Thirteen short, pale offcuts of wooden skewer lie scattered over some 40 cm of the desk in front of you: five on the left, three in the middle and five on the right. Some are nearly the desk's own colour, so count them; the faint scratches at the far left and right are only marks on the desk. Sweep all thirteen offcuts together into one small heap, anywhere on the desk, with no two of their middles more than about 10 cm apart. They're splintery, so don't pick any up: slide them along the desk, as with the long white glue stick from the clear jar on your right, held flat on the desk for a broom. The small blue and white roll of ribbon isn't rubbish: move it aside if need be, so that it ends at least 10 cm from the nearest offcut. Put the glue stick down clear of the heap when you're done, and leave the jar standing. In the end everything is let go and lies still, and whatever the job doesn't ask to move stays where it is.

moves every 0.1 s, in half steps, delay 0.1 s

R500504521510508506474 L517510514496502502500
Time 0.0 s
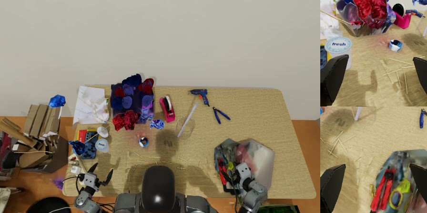C563 R590744289459560569588506547082e579730224 L435747290538525589592495462081e453756226

R502508544518514513474 L532520527492506506500
R493516586532526530486 L561534549484512513500
R485522619540532539500 L580546563479514516500e484500515
R459520641538530548500 L594556572474516518500e474500530
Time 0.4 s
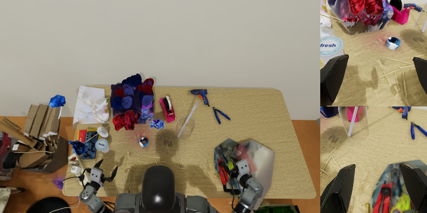C563 R590745299462543582592509538057e578736229 L442751296540531586591497458081e452757228

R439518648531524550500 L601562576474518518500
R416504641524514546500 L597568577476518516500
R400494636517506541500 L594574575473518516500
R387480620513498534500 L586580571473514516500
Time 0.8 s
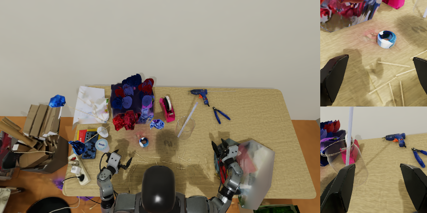C563 R580747326468513594591530527057e570749246 L459761310545547576586500449081e448757238

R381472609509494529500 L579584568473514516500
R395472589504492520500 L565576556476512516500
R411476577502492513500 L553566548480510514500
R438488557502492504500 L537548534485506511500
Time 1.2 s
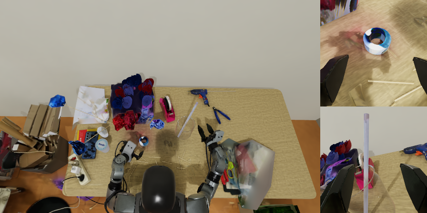C563 R563743344466501594585545530057e561752261 L473774323547561564581499442081e448758253

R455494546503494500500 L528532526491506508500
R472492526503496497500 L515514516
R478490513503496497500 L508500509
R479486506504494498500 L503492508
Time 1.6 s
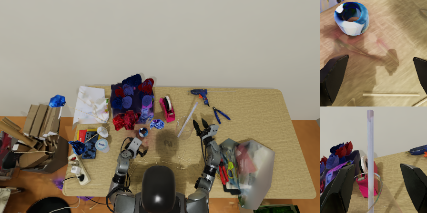C563 R559743351466502594584547529057e559751266 L477780326546568558579498439081e450758259

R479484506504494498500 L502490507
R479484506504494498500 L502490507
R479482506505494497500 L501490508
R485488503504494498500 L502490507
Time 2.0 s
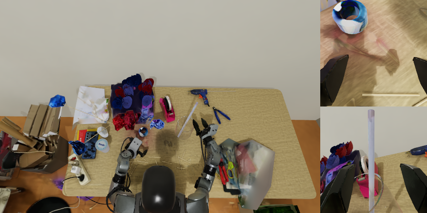C563 R558743351465502594583546530057e559751267 L477780326546568558579498439081e450758259

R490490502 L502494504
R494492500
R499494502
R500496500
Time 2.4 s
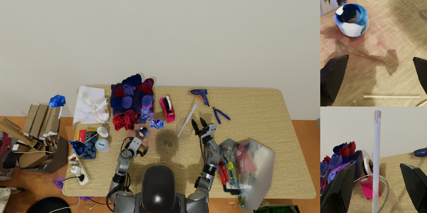C563 R556742351464501593583545532057e559751267 L477779326545567559579499439081e450758260

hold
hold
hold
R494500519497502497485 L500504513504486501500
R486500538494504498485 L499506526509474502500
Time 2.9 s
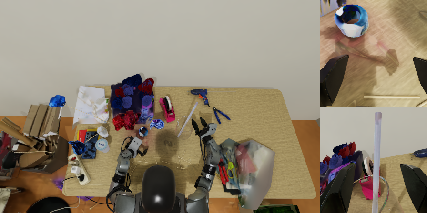C563 R556741352463500593583545533053e558750268 L477779327545567560580500440081e452759260

R484506555488508495492 L495512540513458506500
R485512561487508494500 L488518551515448510500
R486514551487506494500 L491524560513450509500
R490516536488506495500 L491524569512456510500
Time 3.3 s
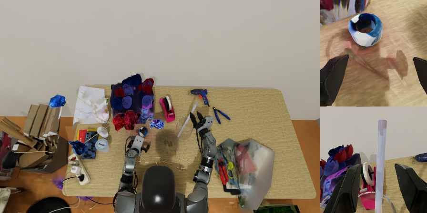C563 R553739361466504594585544529042e557746275 L478781334527562574592505462081e462761260

R497514519493504496500 L497528568508472506500
R498510509 L504530564503488505500
R497506503 L507528551
L510524540
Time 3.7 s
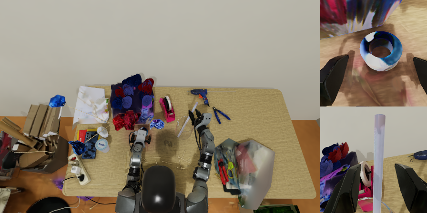C563 R552741364468509594586544525042e556744278 L478785348512558581597511478081e470760266

L509516521
L508510506
L507504501
L507500501
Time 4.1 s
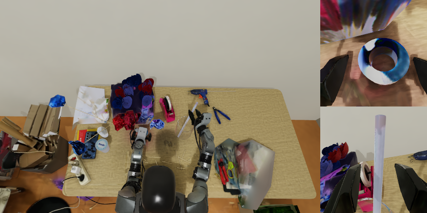C563 R552741365468509594586544525042e555744278 L478786350511558580597512478081e470759269

L508502499
L508500499
L507500501
L504500501
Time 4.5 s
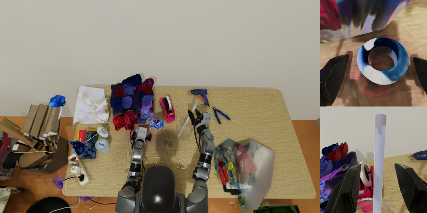C563 R552741365468509594586544525042e555744278 L478787350511559580597512478081e471759269

L504498501
hold
hold
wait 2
R500500500500500500460 L500500500500500500462
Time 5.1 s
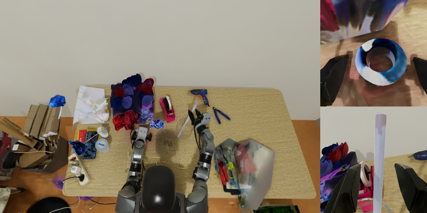C563 R552741365468509594586544525042e555744278 L479787350512559580597511477081e471759269

R500500500500500500460 L500500500500500500462
R500500500500500500472 L500500500500500500476
R500500500500500500489 L500500500500500500487
R500500500500500500489 L500500500500500500487
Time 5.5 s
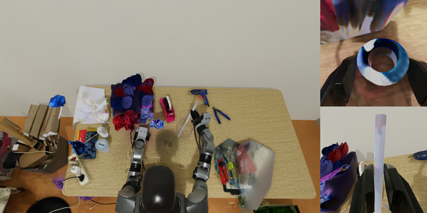C563 R552741365468509594586544525011e555743278 L479787350512559580597511477057e471759269

R500500500500500500489 L500500500500500500487
R507478498506502502490 L496484483
R514456496510502503490 L493470468
R525420492518504507490 L483462428
R533398489521504510490 L475462397
R536386483523506510490 L451460379500496500490
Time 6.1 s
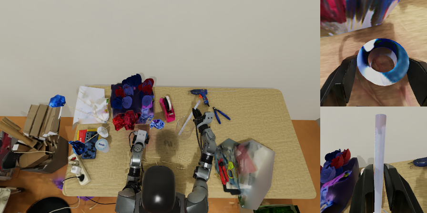C563 R555731364470501595586544527011e557742279 L476782339512560579597510478057e468761261

R535386477522506508490 L434460378500494497490
R532390472520506507490 L407472378498490496490
R533390468520506507490 L387480383498486493490
R531394461517506504490 L376484386498484493490
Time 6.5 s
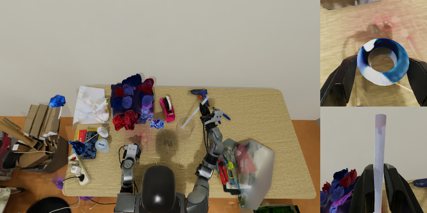C563 R560714361473489596585544529011e559739281 L464779319510561579598508481057e462763245

R532396456516506503490 L372484388500484494490
R527406444510506495490 L368482387500484497490
R522414434502506488490 L365482387500482497490
R510452433490506478490 L372492394497482497490
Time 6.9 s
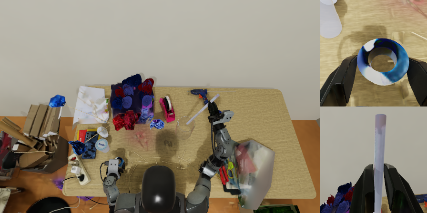C563 R566693351478481596588539528011e563733282 L440777296506562578600501491057e458757225

R501488438479506472490 L380504397497484497490
R495518456478504476490 L413532423497488500490
R494524474483504483490 L440554447496492502490
R496520489489502491490 L468556470496494502490
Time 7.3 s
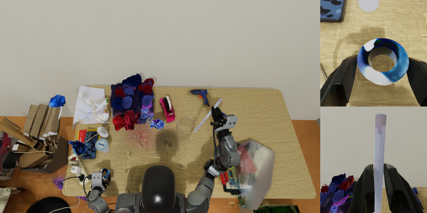C563 R565691343479492597593529522011e566728282 L427780285503562579600498498057e459753218

R501510496495500496490e517502486 L480550477495496503490
R501506498e517502486 L487528481495498503490
R499504502 L487514481493498505490
R499506502 L487506481495498503490
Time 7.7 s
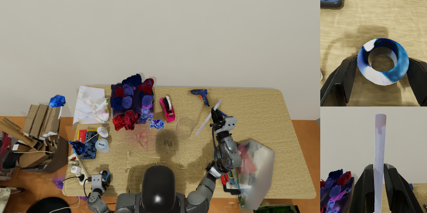C563 R565692342479495598594526522011e568728281 L425786284503561579600498498057e461754218

R503508503 L487506481495496503490
R504506501 L486506480495496503490
L486506480495496503490
L489506482493496502490
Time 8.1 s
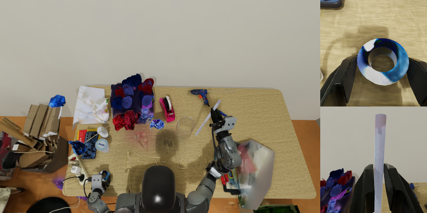C563 R565692342479496598594527521011e568728281 L425786284503561579600499497057e461754218

L490506487494496500490
L493504489
L497504492
L498504496
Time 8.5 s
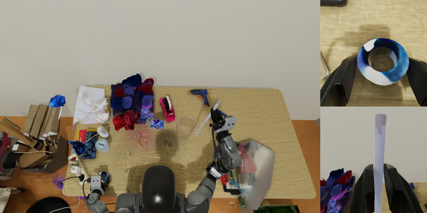C563 R565692342479496598594527521011e568728281 L424786283502562578600500498057e460753218

hold
hold
R495522493489502491490 L500502497500500500519
R490542487482506482490 L500502497500500500519
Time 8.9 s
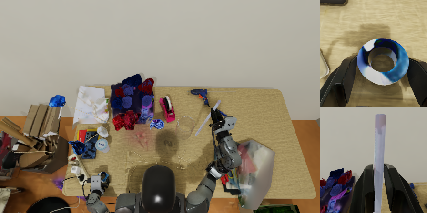C563 R565693342479496598594526521011e569728280 L424787282501563577600499499060e460753218

R480586475466506469490 L502496504502502501513
R475618468459506462490 L502492510
R464638459452500464490 L503472503
R460638455455498469490 L503450497
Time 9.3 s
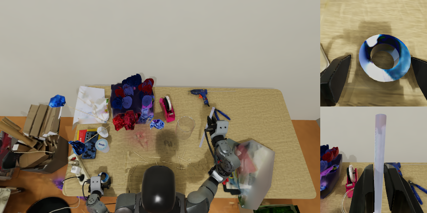C563 R563709338487521597599512511011e572731275 L423787281501564577600499500075e460753217

R466638447454498479490 L500416487503506500500
R470636443455500485490e526522438 L500396482504510498500
R475628434454502495490e541498422 L497392482511530496500
R478624431453506499490 L492400485516550493500
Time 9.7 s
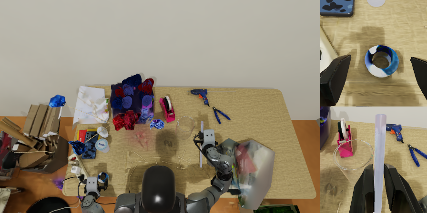C563 R559736328492552585600501509011e576736265 L423773279505563577600500494075e456749214

R476612442459506507490 L485412487519560493500
R480604456467508508490 L482420487519560493500
R485592477478506507490e492524485 L485434487516552493500
R501584490486504498490e488526490 L488444487515544495500e448452511
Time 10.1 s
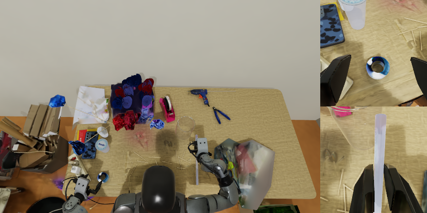C563 R555760317494574567600505504011e581735255 L421757277539554575589499455075e443741215

R509578502491504495490 L491458489512532495500e463450503
R509578505491502495490 L494470492511522496500
R512580502490502494490 L496482499510510495500
R512580502490502494490 L497490500505504497500
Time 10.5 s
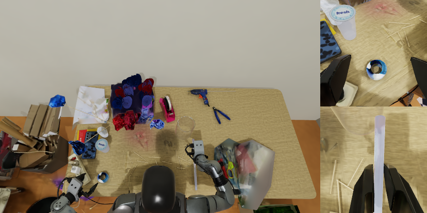C563 R554772317494578562600504504011e578739254 L420752276550550571582500442075e437734216

R510562501492502494490 L497492500e494470492
R510546501494502495490 L498494499e495466488
R507520504 L499494502
R506506505 L496492505
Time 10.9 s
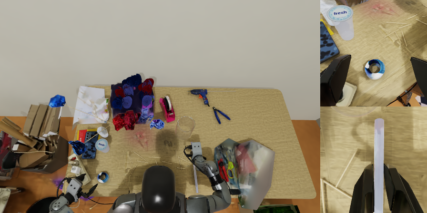C563 R555784317497582557600502503011e576742254 L420751276552549570580499440075e436731215

R505496507 L496496502
R503494508 L496498499
R503494508
R503492508
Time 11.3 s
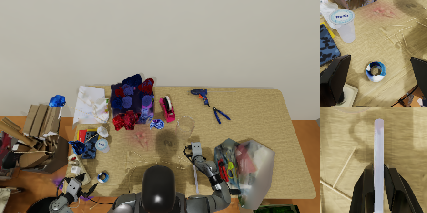C563 R555784317497582557600501503011e576742254 L420751276552548571581500441075e436731215

R503492505
R503494505
R500496503
hold
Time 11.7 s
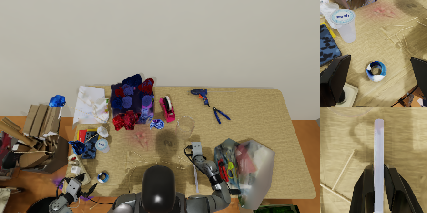C563 R556784318498582558600501502011e576741254 L420751276552548571581500441075e436730215

hold
Re517476504
Re531450513
R495504496e536434520
R494510492e527432523
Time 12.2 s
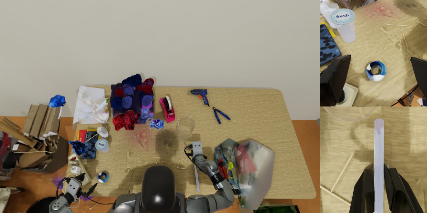C563 R555782318497581559600500504011e579737256 L420751276552548571581500441075e436730215

R504508493e524424531
R511508491e517416536
R518508492497506497490e510414540
R524510487497508497490e502420541
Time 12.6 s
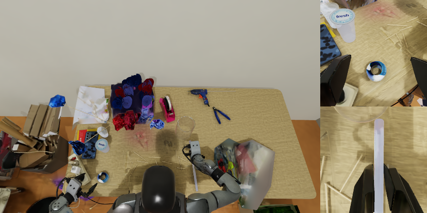C563 R552782319494581559600502508011e582726262 L420751276552548571581500441075e436730215

R533508489497512497490
R539506488497512495490
R531494503501510496490
R521486513505506497490
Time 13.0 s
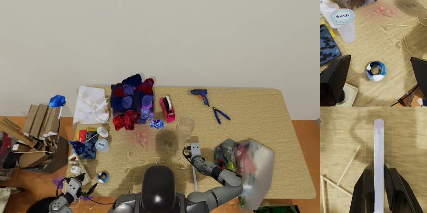C563 R554785316496583556600502504011e582720265 L420751276552548571581500441075e436730215

R512490510504504498490
R509496505
R506500500
R505504497
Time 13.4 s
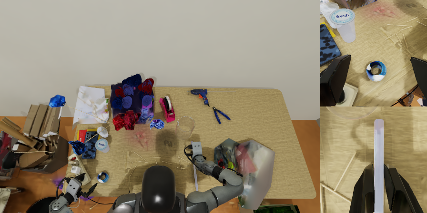C563 R555783318497581558600502502011e582718266 L420751276552548571581500441075e436730215

R504502498
hold
hold
hold
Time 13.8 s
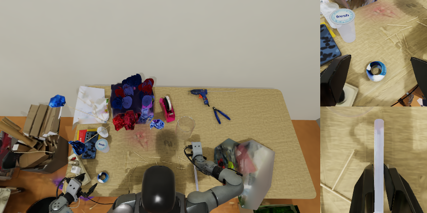C563 R556783317498582558600501502011e582718266 L420751276552548571581500441075e436730215

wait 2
R500504500
R500510500
R500512500500498497490
R497514497
R500516497
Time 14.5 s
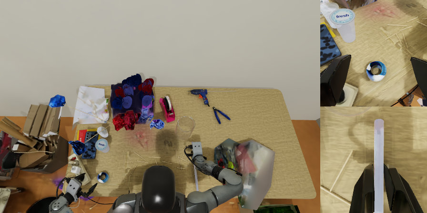C563 R556785318498582558600501503011e582718266 L420751276552548571581500441075e436730215

R500516497
R500516497
R498516499e500522494
R498516499e499522492
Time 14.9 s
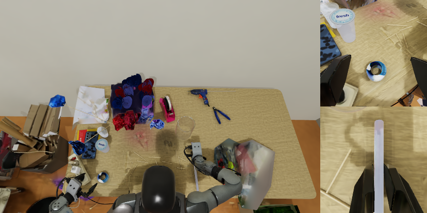C563 R556787317499582557600500502011e581720267 L420751276552548571581500441075e436730215

R497512503
R496508505
R500500500
R500500500
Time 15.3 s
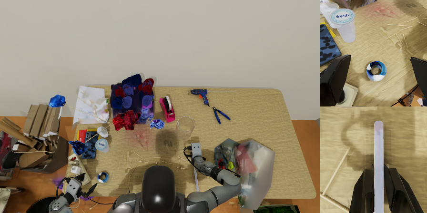C563 R556789318498581558600500503011e581722266 L420751276552548571581500441075e436730215

hold
hold
R497494497500500503514
R495488493500502503510
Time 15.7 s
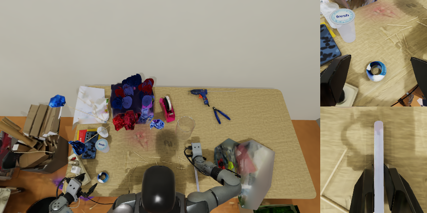C563 R557788318499582558600500503013e582722265 L420751276552548571581500441075e436730215

R494490474500500503507
R492494454
R492496438
R489496433
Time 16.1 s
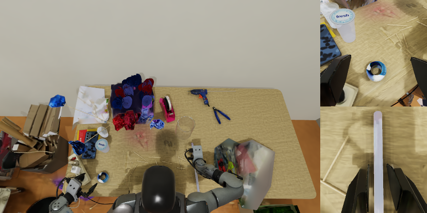C563 R557787311499582557600501501021e583720262 L420751276552548571581500441075e436730215

R487498444
R487496460
R490498478
R496500486
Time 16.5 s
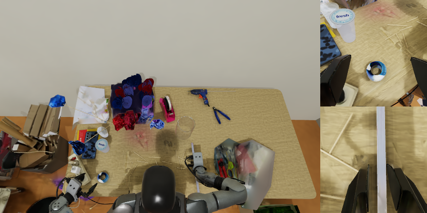C563 R556787303498581558600501502021e585719258 L420751276552548571581500441075e436730215

R497502492
R497504492
R497504492
R495504490
R495502493
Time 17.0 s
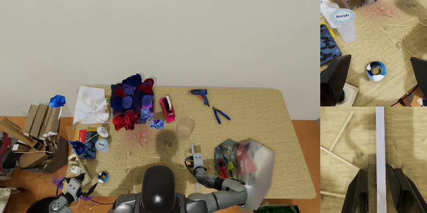C563 R556787303498581558600501502021e585718258 L420751276552548571581500441075e436730215

R498502496
R500502497
hold
hold
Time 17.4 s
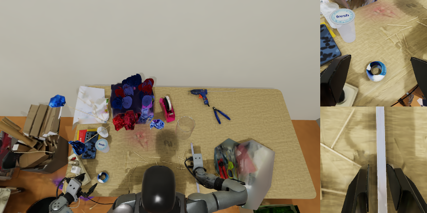C563 R556787302498582558600501502021e585719258 L420751276552548571581500441075e436730215

hold
R500500500500500500479
R500500500500500500479
R500500500500500500489
R500500500500500500489
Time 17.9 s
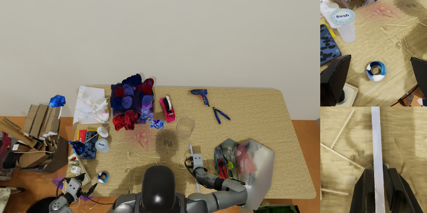C563 R556787302498582558600501502011e585719258 L420751276552548571581500441075e436730215

R500500500500500500489
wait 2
R497502495
R493506489
R483506489
R475506489498500499490
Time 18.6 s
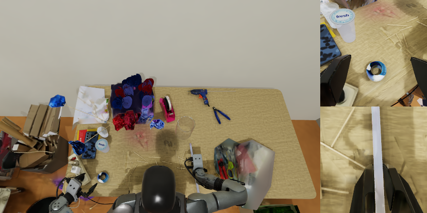C563 R556787302499581559600500501011e585720258 L420751276552548571581500441075e436730215

R467506490497498497490
R459506489497496497490
R455506488497496497490
R452506488496494499490
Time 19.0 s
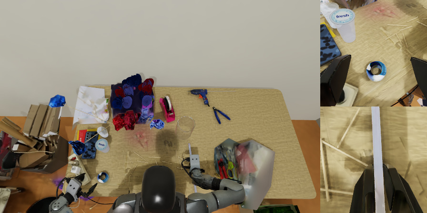C563 R552787302503580560600496500011e584723259 L420751276552548571581500441075e436730215

R454506489496494499490
R454506489496494499490
R454506489496496499490
R457506489495496496490
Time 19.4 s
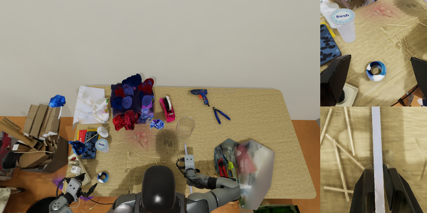C563 R545787302506580560600493500011e581728262 L420751276552548571581500441075e436730215

R454506489494494498490
R457506492496496499490
R461504493
R463504494496498499490
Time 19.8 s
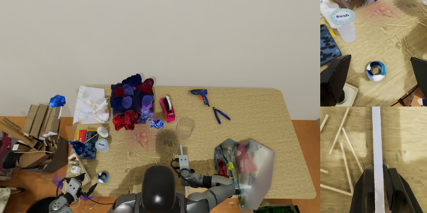C563 R539787302508580560600490500011e577733266 L420751276552548571581500441075e436730215

R460504495
R463504494
R463504494497496500490
R460504495497494500490
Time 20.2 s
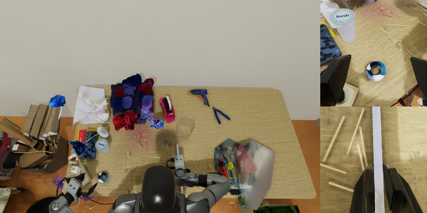C563 R533787301508580560599490501011e573737268 L420751276552548571581500441075e436730215

R460504495497492500490
R464504496497490500490
R463504494496488502490
R462506492497488500490
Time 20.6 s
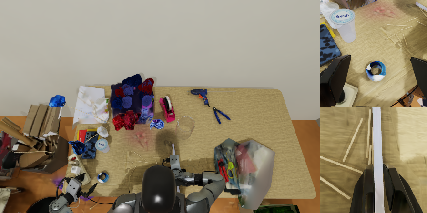C563 R528787302506580560599489504010e570740271 L420751276552548571581500441075e436730215

R462506492496490502490
R462506492496490502490
R461506490496488502490
R462506489496488499490
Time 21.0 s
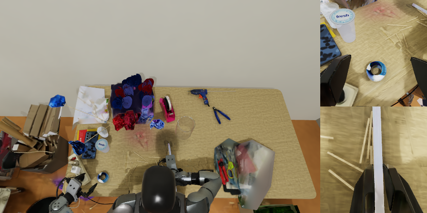C563 R521787302503579561599490508011e566742273 L420751276552548571581500441075e436730215

R464506487496488499490
R464506487496488499490
R464506487496488502490
R464506487496488502490
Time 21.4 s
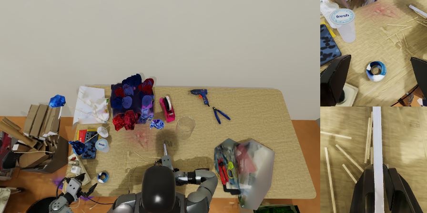C563 R517787301501579561599489512010e562743274 L420751276552548571581500441075e436730215

R461506487494488500490
R459506486494488500490
R465508486494488500490
R469506487496490499490
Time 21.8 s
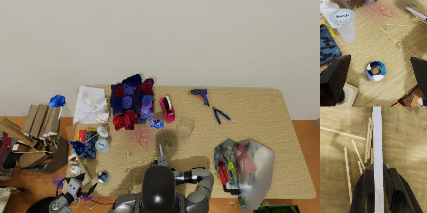C563 R511787301498579561598489517010e558744276 L420751276552548571581500441075e436730215

R487498494496490499490
R503490500494492500490
R516466503492488512490
R509438505494482526490
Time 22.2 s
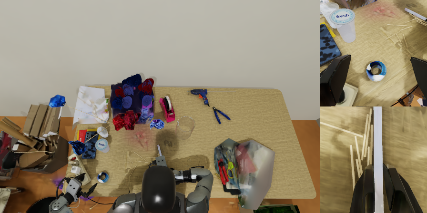C563 R511786300496581558597490521010e558743277 L420751276552548571581500441075e436730215

R496448502496484523490
R483470496497488516490
R483488496499494507490
R492492501
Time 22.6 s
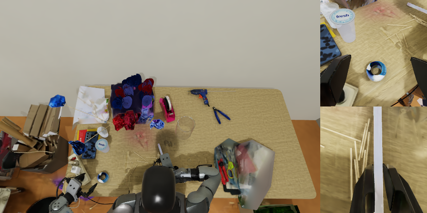C563 R512780301484582556596500528010e565738277 L420751276552548571581500441075e436730215

R493492502
R492492501
R493494502
R496496502
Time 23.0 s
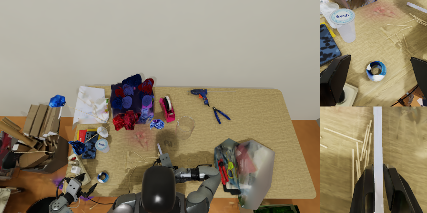C563 R512780301483581556596500529010e565737277 L420751276552548571581500441075e436730215

hold
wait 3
R479500497500492500490
R456500494500484500490
R421504488498472499490
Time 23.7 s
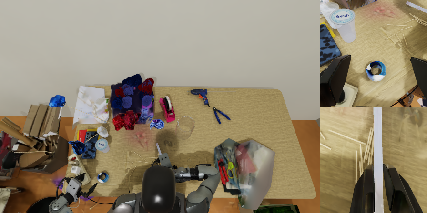C563 R507778301479580556594502533010e561738279 L420751276552548571581500441075e436730215

R401508484498462496490
R376510473498456496490
R367512465500456494490
R366514451500464494490
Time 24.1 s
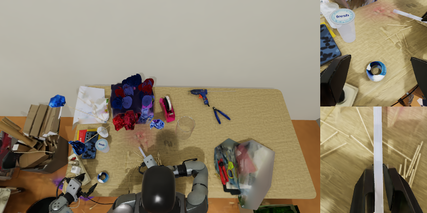C563 R483778296464580548582502558010e544739284 L420751276552548571581500441075e436730215

R372514446498470493490e378514477
R385514447500478494490e389514461
R396508459501484496490
R429524476504492495490
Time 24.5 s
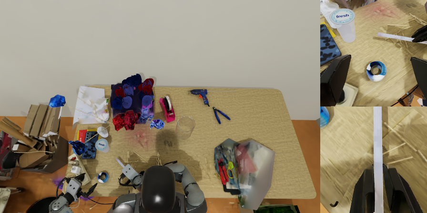C563 R460778284456581539569502572010e524740280 L420751276552548571581500441075e436730215

R451542484503496497490
R482548500
R493542502
R506530502e504520483
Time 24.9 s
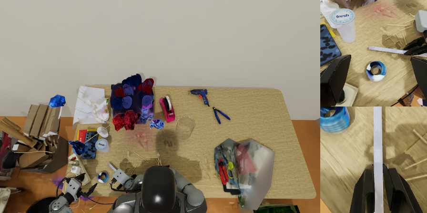C563 R454785282457581540568500573010e516740276 L420751276552548571581500441075e436730215

R507522495e509522484
R505512497
hold
hold
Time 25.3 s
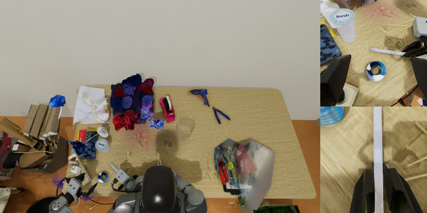C563 R454787282457581540568500573010e517742274 L420751276552548571581500441075e436730215

hold
hold
R506506502
R510510506
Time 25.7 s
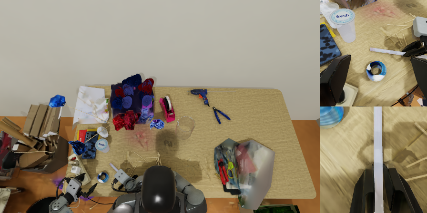C563 R454787282456581540568501573010e518743274 L420751276552548571581500441075e436730215

R515510513498502499490
R522510521500504497490
R526510528501508496490
R530508533502512494490
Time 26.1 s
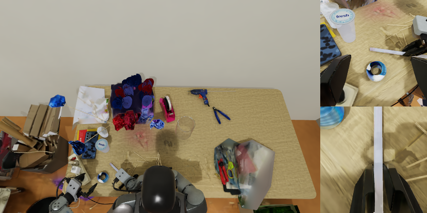C563 R455787283454580538568504574010e519743275 L420751276552548571581500441075e436730215

R533508536502518494490
R533510536501524496490
R532510533501526496490
R534510534501528493490
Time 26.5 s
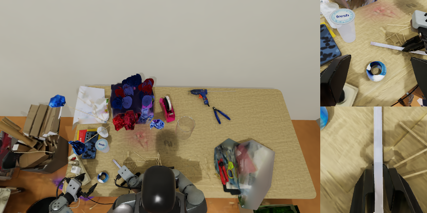C563 R458787286457580541573504568010e521744276 L420751276552548571581500441075e436730215

R535510536502528491490
R535510533501528493490
R538510532501528496490
R539508531501528496490
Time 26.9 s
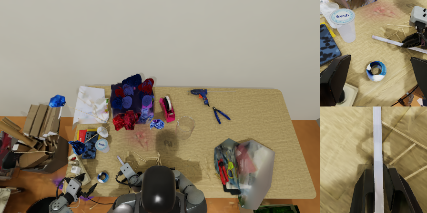C563 R461787290463581546581504558010e522745275 L420751276552548571581500441075e436730215

R542508531502530494490
R541510529504530493490
R542510528504528493490
R542510528504528493490
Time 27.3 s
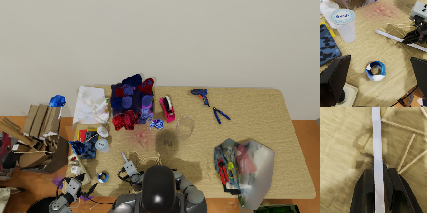C563 R465787292470581551589504546011e524746274 L420751276552548571581500441075e436730215

R545510528501528493490
R546510526501528493490
R549510523501530493490
R548510520502530491490
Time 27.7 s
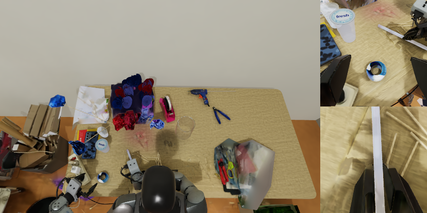C563 R470787295478581554595505531011e526748273 L420751276552548571581500441075e436730215

R551510517502528491490
R552510516502526491490
R552510513501520493490
R552510513501516493490
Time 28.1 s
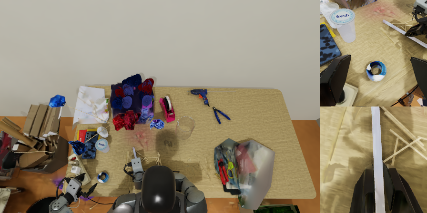C563 R474787297485581557598504520011e528749272 L420751276552548571581500441075e436730215

R552510510501510493490
R552510507501508493490
R552510507499506492490
R550510506499504492490
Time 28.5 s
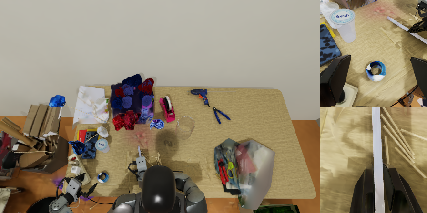C563 R481787299488580558599504515011e533751273 L420751276552548571581500441075e436730215

R548510502498504493490
R545510499498502493490
R544512498497502495490
R544512498497500495490
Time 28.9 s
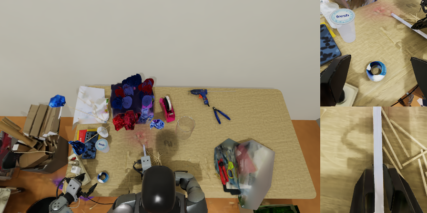C563 R487787300489580559599504514011e538751273 L420751276552548571581500441075e436730215

R544512498497502495490
R547514498495502493490
R547514498495502493490
R548514496497500492490
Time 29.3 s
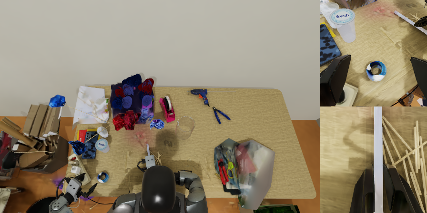C563 R493787301488579560599505514011e545751273 L420751276552548571581500441075e436730215

R548514496497500492490
R548516496497502492490
R548514496494502492490
R548514496494502492490
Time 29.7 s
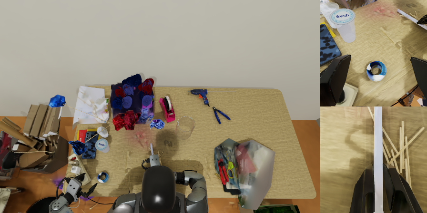C563 R498787302488579560599504514011e550750273 L420751276552548571581500441075e436730215

R549516495494502492490
R546516495495502493490
R545516496495502493490
R544516495495502493490
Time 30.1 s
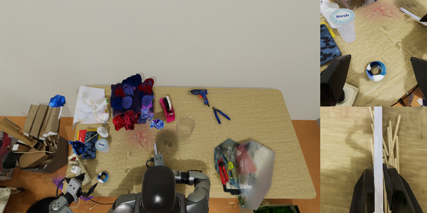C563 R504787303488579560599505514011e555748273 L420751276552548571581500441075e436730215

R520506496494502492490
R498496496494502492490
R487472494495494493490
R480446496497484497490
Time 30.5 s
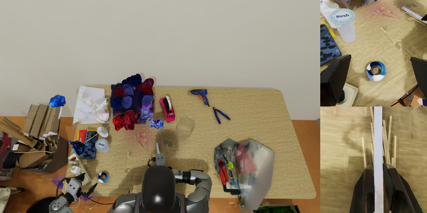C563 R505786303491581558599501515011e556747274 L420751276552548571581500441075e436730215

R484456497500486500490
R492480494497494500490e497498503
R500496497
hold
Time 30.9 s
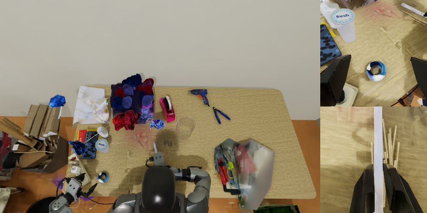C563 R503780302488581557598500520011e555746276 L420751276552548571581500441075e436730215

hold
hold
hold
R505500494502486501490
R510500488502474501490
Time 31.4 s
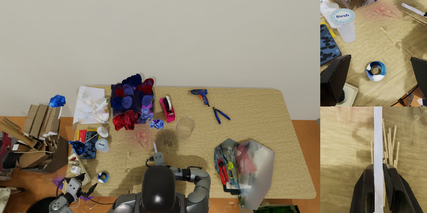C563 R503780302488581557598501521011e556745276 L420751276552548571581500441075e436730215

R516500475500452500490
R518502463497434500490
R525502453498420499490
R525502446497412500490
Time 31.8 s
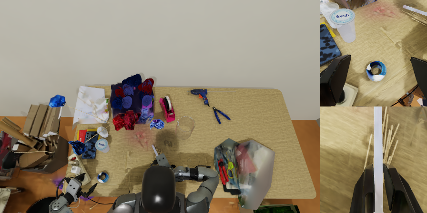C563 R509780298469581549585500553011e567737275 L420751276552548571581500441075e436730215

R528502445499408502490
R531502445500406500490
R533502446500406500490
R534502448501408498490
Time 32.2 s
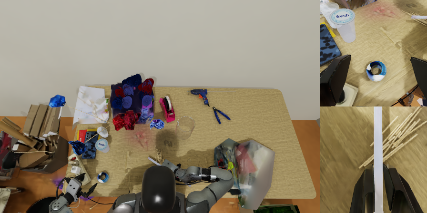C563 R513780291449581528550502586011e577726272 L420751276552548571581500441075e436730215

R535504453501416498490
R532504456500420500490
R529522467500440497490
R525536477500456497490
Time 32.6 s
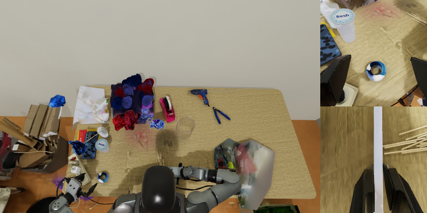C563 R519780282441581497498502600011e581720268 L420751276552548571581500441075e436730215

R517542486500476497490
R515542495500490497490
R515534497
R520526498
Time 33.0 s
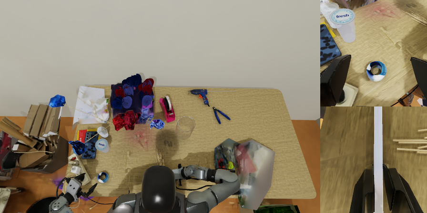C563 R520786281441581491487501599011e580722269 L420751276552548571581500441075e436730215

R518516497
R513510498
R510508498
R510508498
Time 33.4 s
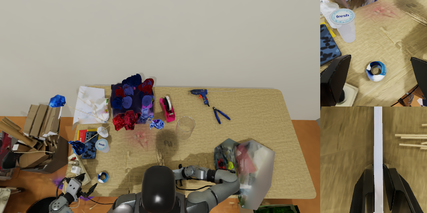C563 R521787281441580492487501599011e580722268 L420751276552548571581500441075e436730215

R511508496
R511506496
R510506498
R510506498
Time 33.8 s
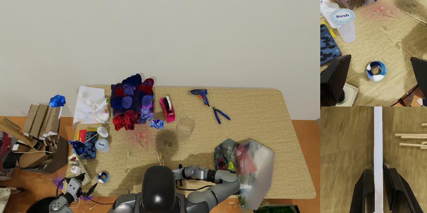C563 R521787281441580492487501599011e580722268 L420751276552548571581500441075e436730215

R508506499
R508506512
R508506525
R504504538
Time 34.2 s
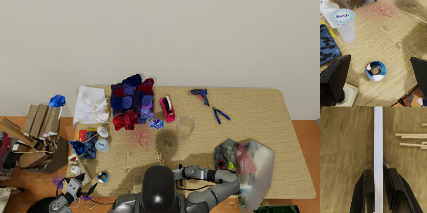C563 R521787281441580489485503599011e580722269 L420751276552548571581500441075e436730215

R505502549
R506500561507506498490
R506498573511508496490
R506496582514510496490
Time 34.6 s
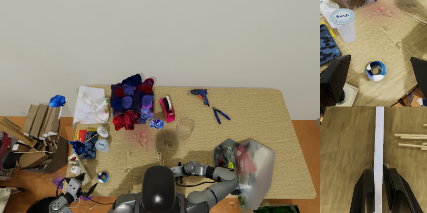C563 R521787284441579482481508598011e578723271 L420751276552548571581500441075e436730215

R506494582514510496490
R507496575513510498490
R506496570511508499490
R503496574511508499490
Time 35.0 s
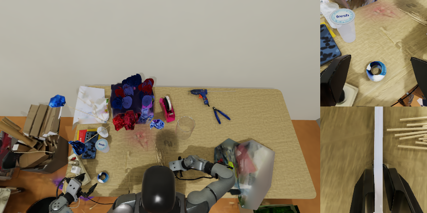C563 R521787291442579483482507598011e576724274 L420751276552548571581500441075e436730215

R505494580513510498490
R505492580513510498490
R503492579513510498490
R500492574511510499490
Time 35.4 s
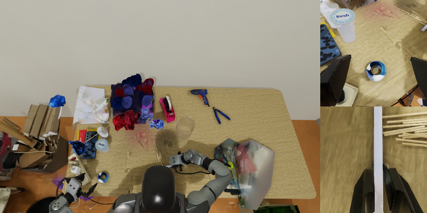C563 R521787298442580484482507598011e573725277 L420751276552548571581500441075e436730215

R498492570511508499490
R499490560513510500490
R500490558513510500490
R499488554510508501490
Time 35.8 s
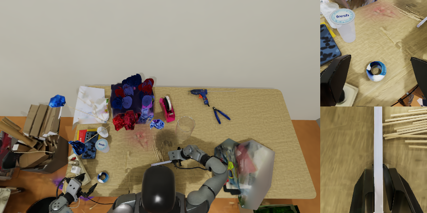C563 R521788305442580485484507598011e570726280 L420751276552548571581500441075e436730215

R496488551510506501490
R495488546510506501490
R496486541510506501490
R495486540512506502490
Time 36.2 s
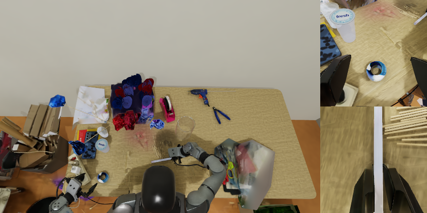C563 R521788309443581486485507599011e568727281 L420751276552548571581500441075e436730215

R493488539509504502490
R492490538509504502490
R492488538510504503490
R494488532510504503490
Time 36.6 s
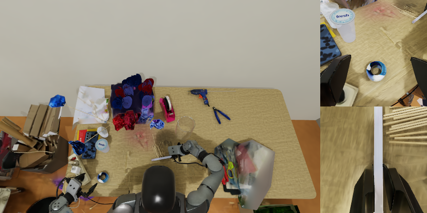C563 R521788311443581485484507598011e567727282 L420751276552548571581500441075e436730215

R492488530510504503490
R494488526509504502490
R492486525509506502490
R500500500500500500490
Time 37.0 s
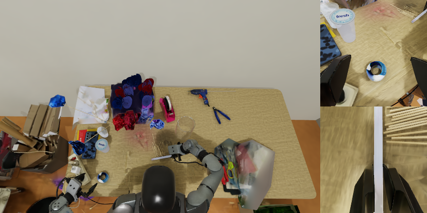C563 R521788312443581486484506599011e566728282 L420751276552548571581500441075e436730215

hold
hold
hold
R499500504
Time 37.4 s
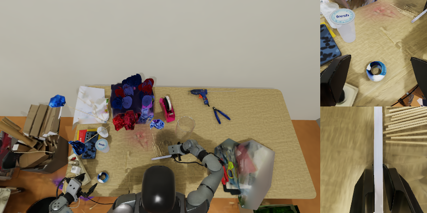C563 R521788312443581486485506599011e566728282 L420751276552548571581500441075e436730215

R499500504
R499498504
R499498504
R499498504
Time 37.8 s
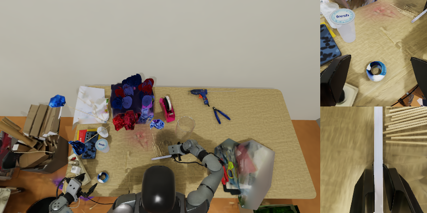C563 R521788312443581486484506599011e568727281 L420751276552548571581500441075e436730215

R499498504
R499498504
R499498504
R503488481
R505478460
R506478419503500503490
R497476392509496508490
R492482393509496511490
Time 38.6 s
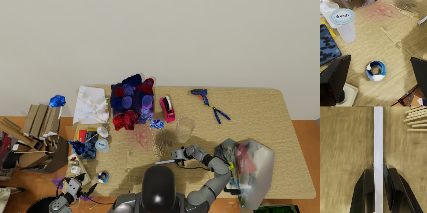C563 R527787299446583488488507599011e575723276 L420751276552548571581500441075e436730215

R487486405511494509490
R484496436508494509490
R485504459506494508490
R485502484505496507490
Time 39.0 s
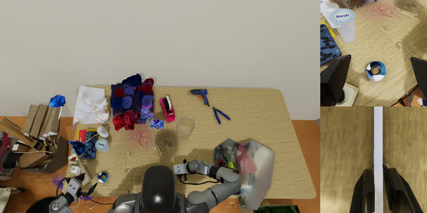C563 R528787286444582490487504599011e581719268 L420751276552548571581500441075e436730215

R487494494505496507490
R488494495502496504490
R487494497500496506490
R487496497
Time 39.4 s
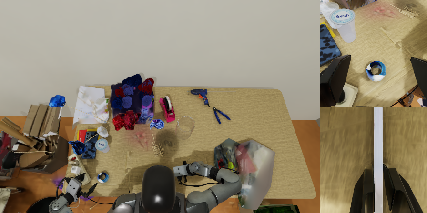C563 R528787286444582491487501599011e581719268 L420751276552548571581500441075e436730215

R487494497
R487494497
R487496497
R487496497500498506535
R487494497500498506535
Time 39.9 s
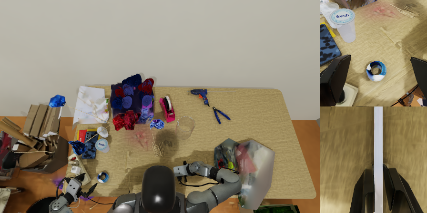C563 R528788285444582491487502599019e581720268 L420751276552548571581500441075e436730215

R486492501502498504526
R489492504502498504507
R493494505
R498496506
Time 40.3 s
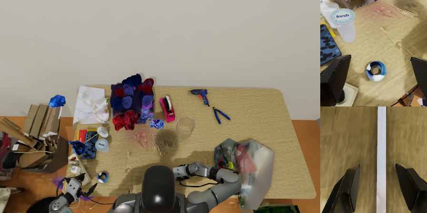C563 R527787284443581490485502599044e581720268 L420751276552548571581500441075e436730215

R498498506
R499480504
R500460503
R510434501
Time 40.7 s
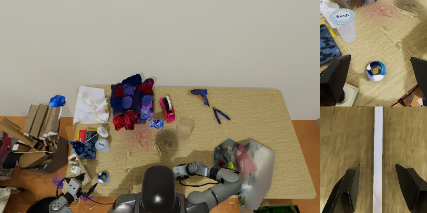C563 R527785286442581491485500599044e581718267 L420751276552548571581500441075e436730215

R520420498
R523422498
R517430496
R511450496
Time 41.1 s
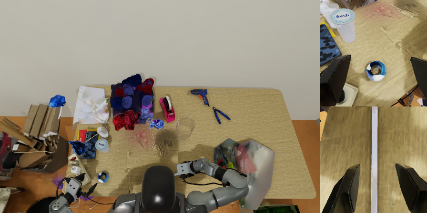C563 R531771286443582492486500599044e583708262 L420751276552548571581500441075e436730215

R510464498
R503480497
R501490498
hold
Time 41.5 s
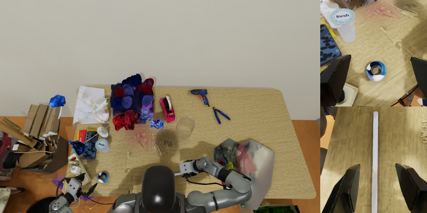C563 R532766286442581491485501599044e584705260 L420751276552548571581500441075e436730215

hold
hold
hold
hold
hold
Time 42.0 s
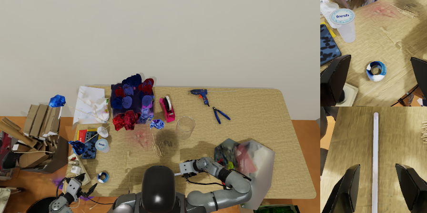C563 R532766286442581491486501599044e584705260 L420751276552548571581500441075e436730215

hold
hold
hold
hold
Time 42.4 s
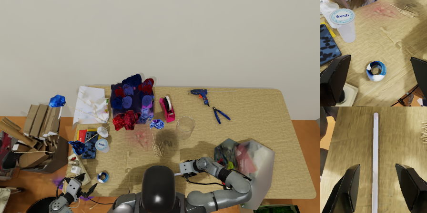C563 R532766286442581491486501599044e584705260 L420751276552548571581500441075e436730215

hold
hold
hold
hold
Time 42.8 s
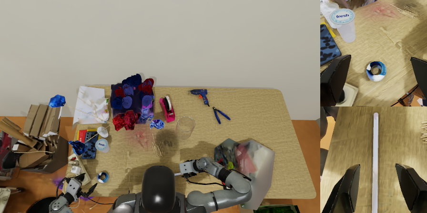C563 R532766286442581491486501599044e584705260 L420751276552548571581500441075e436730215

done
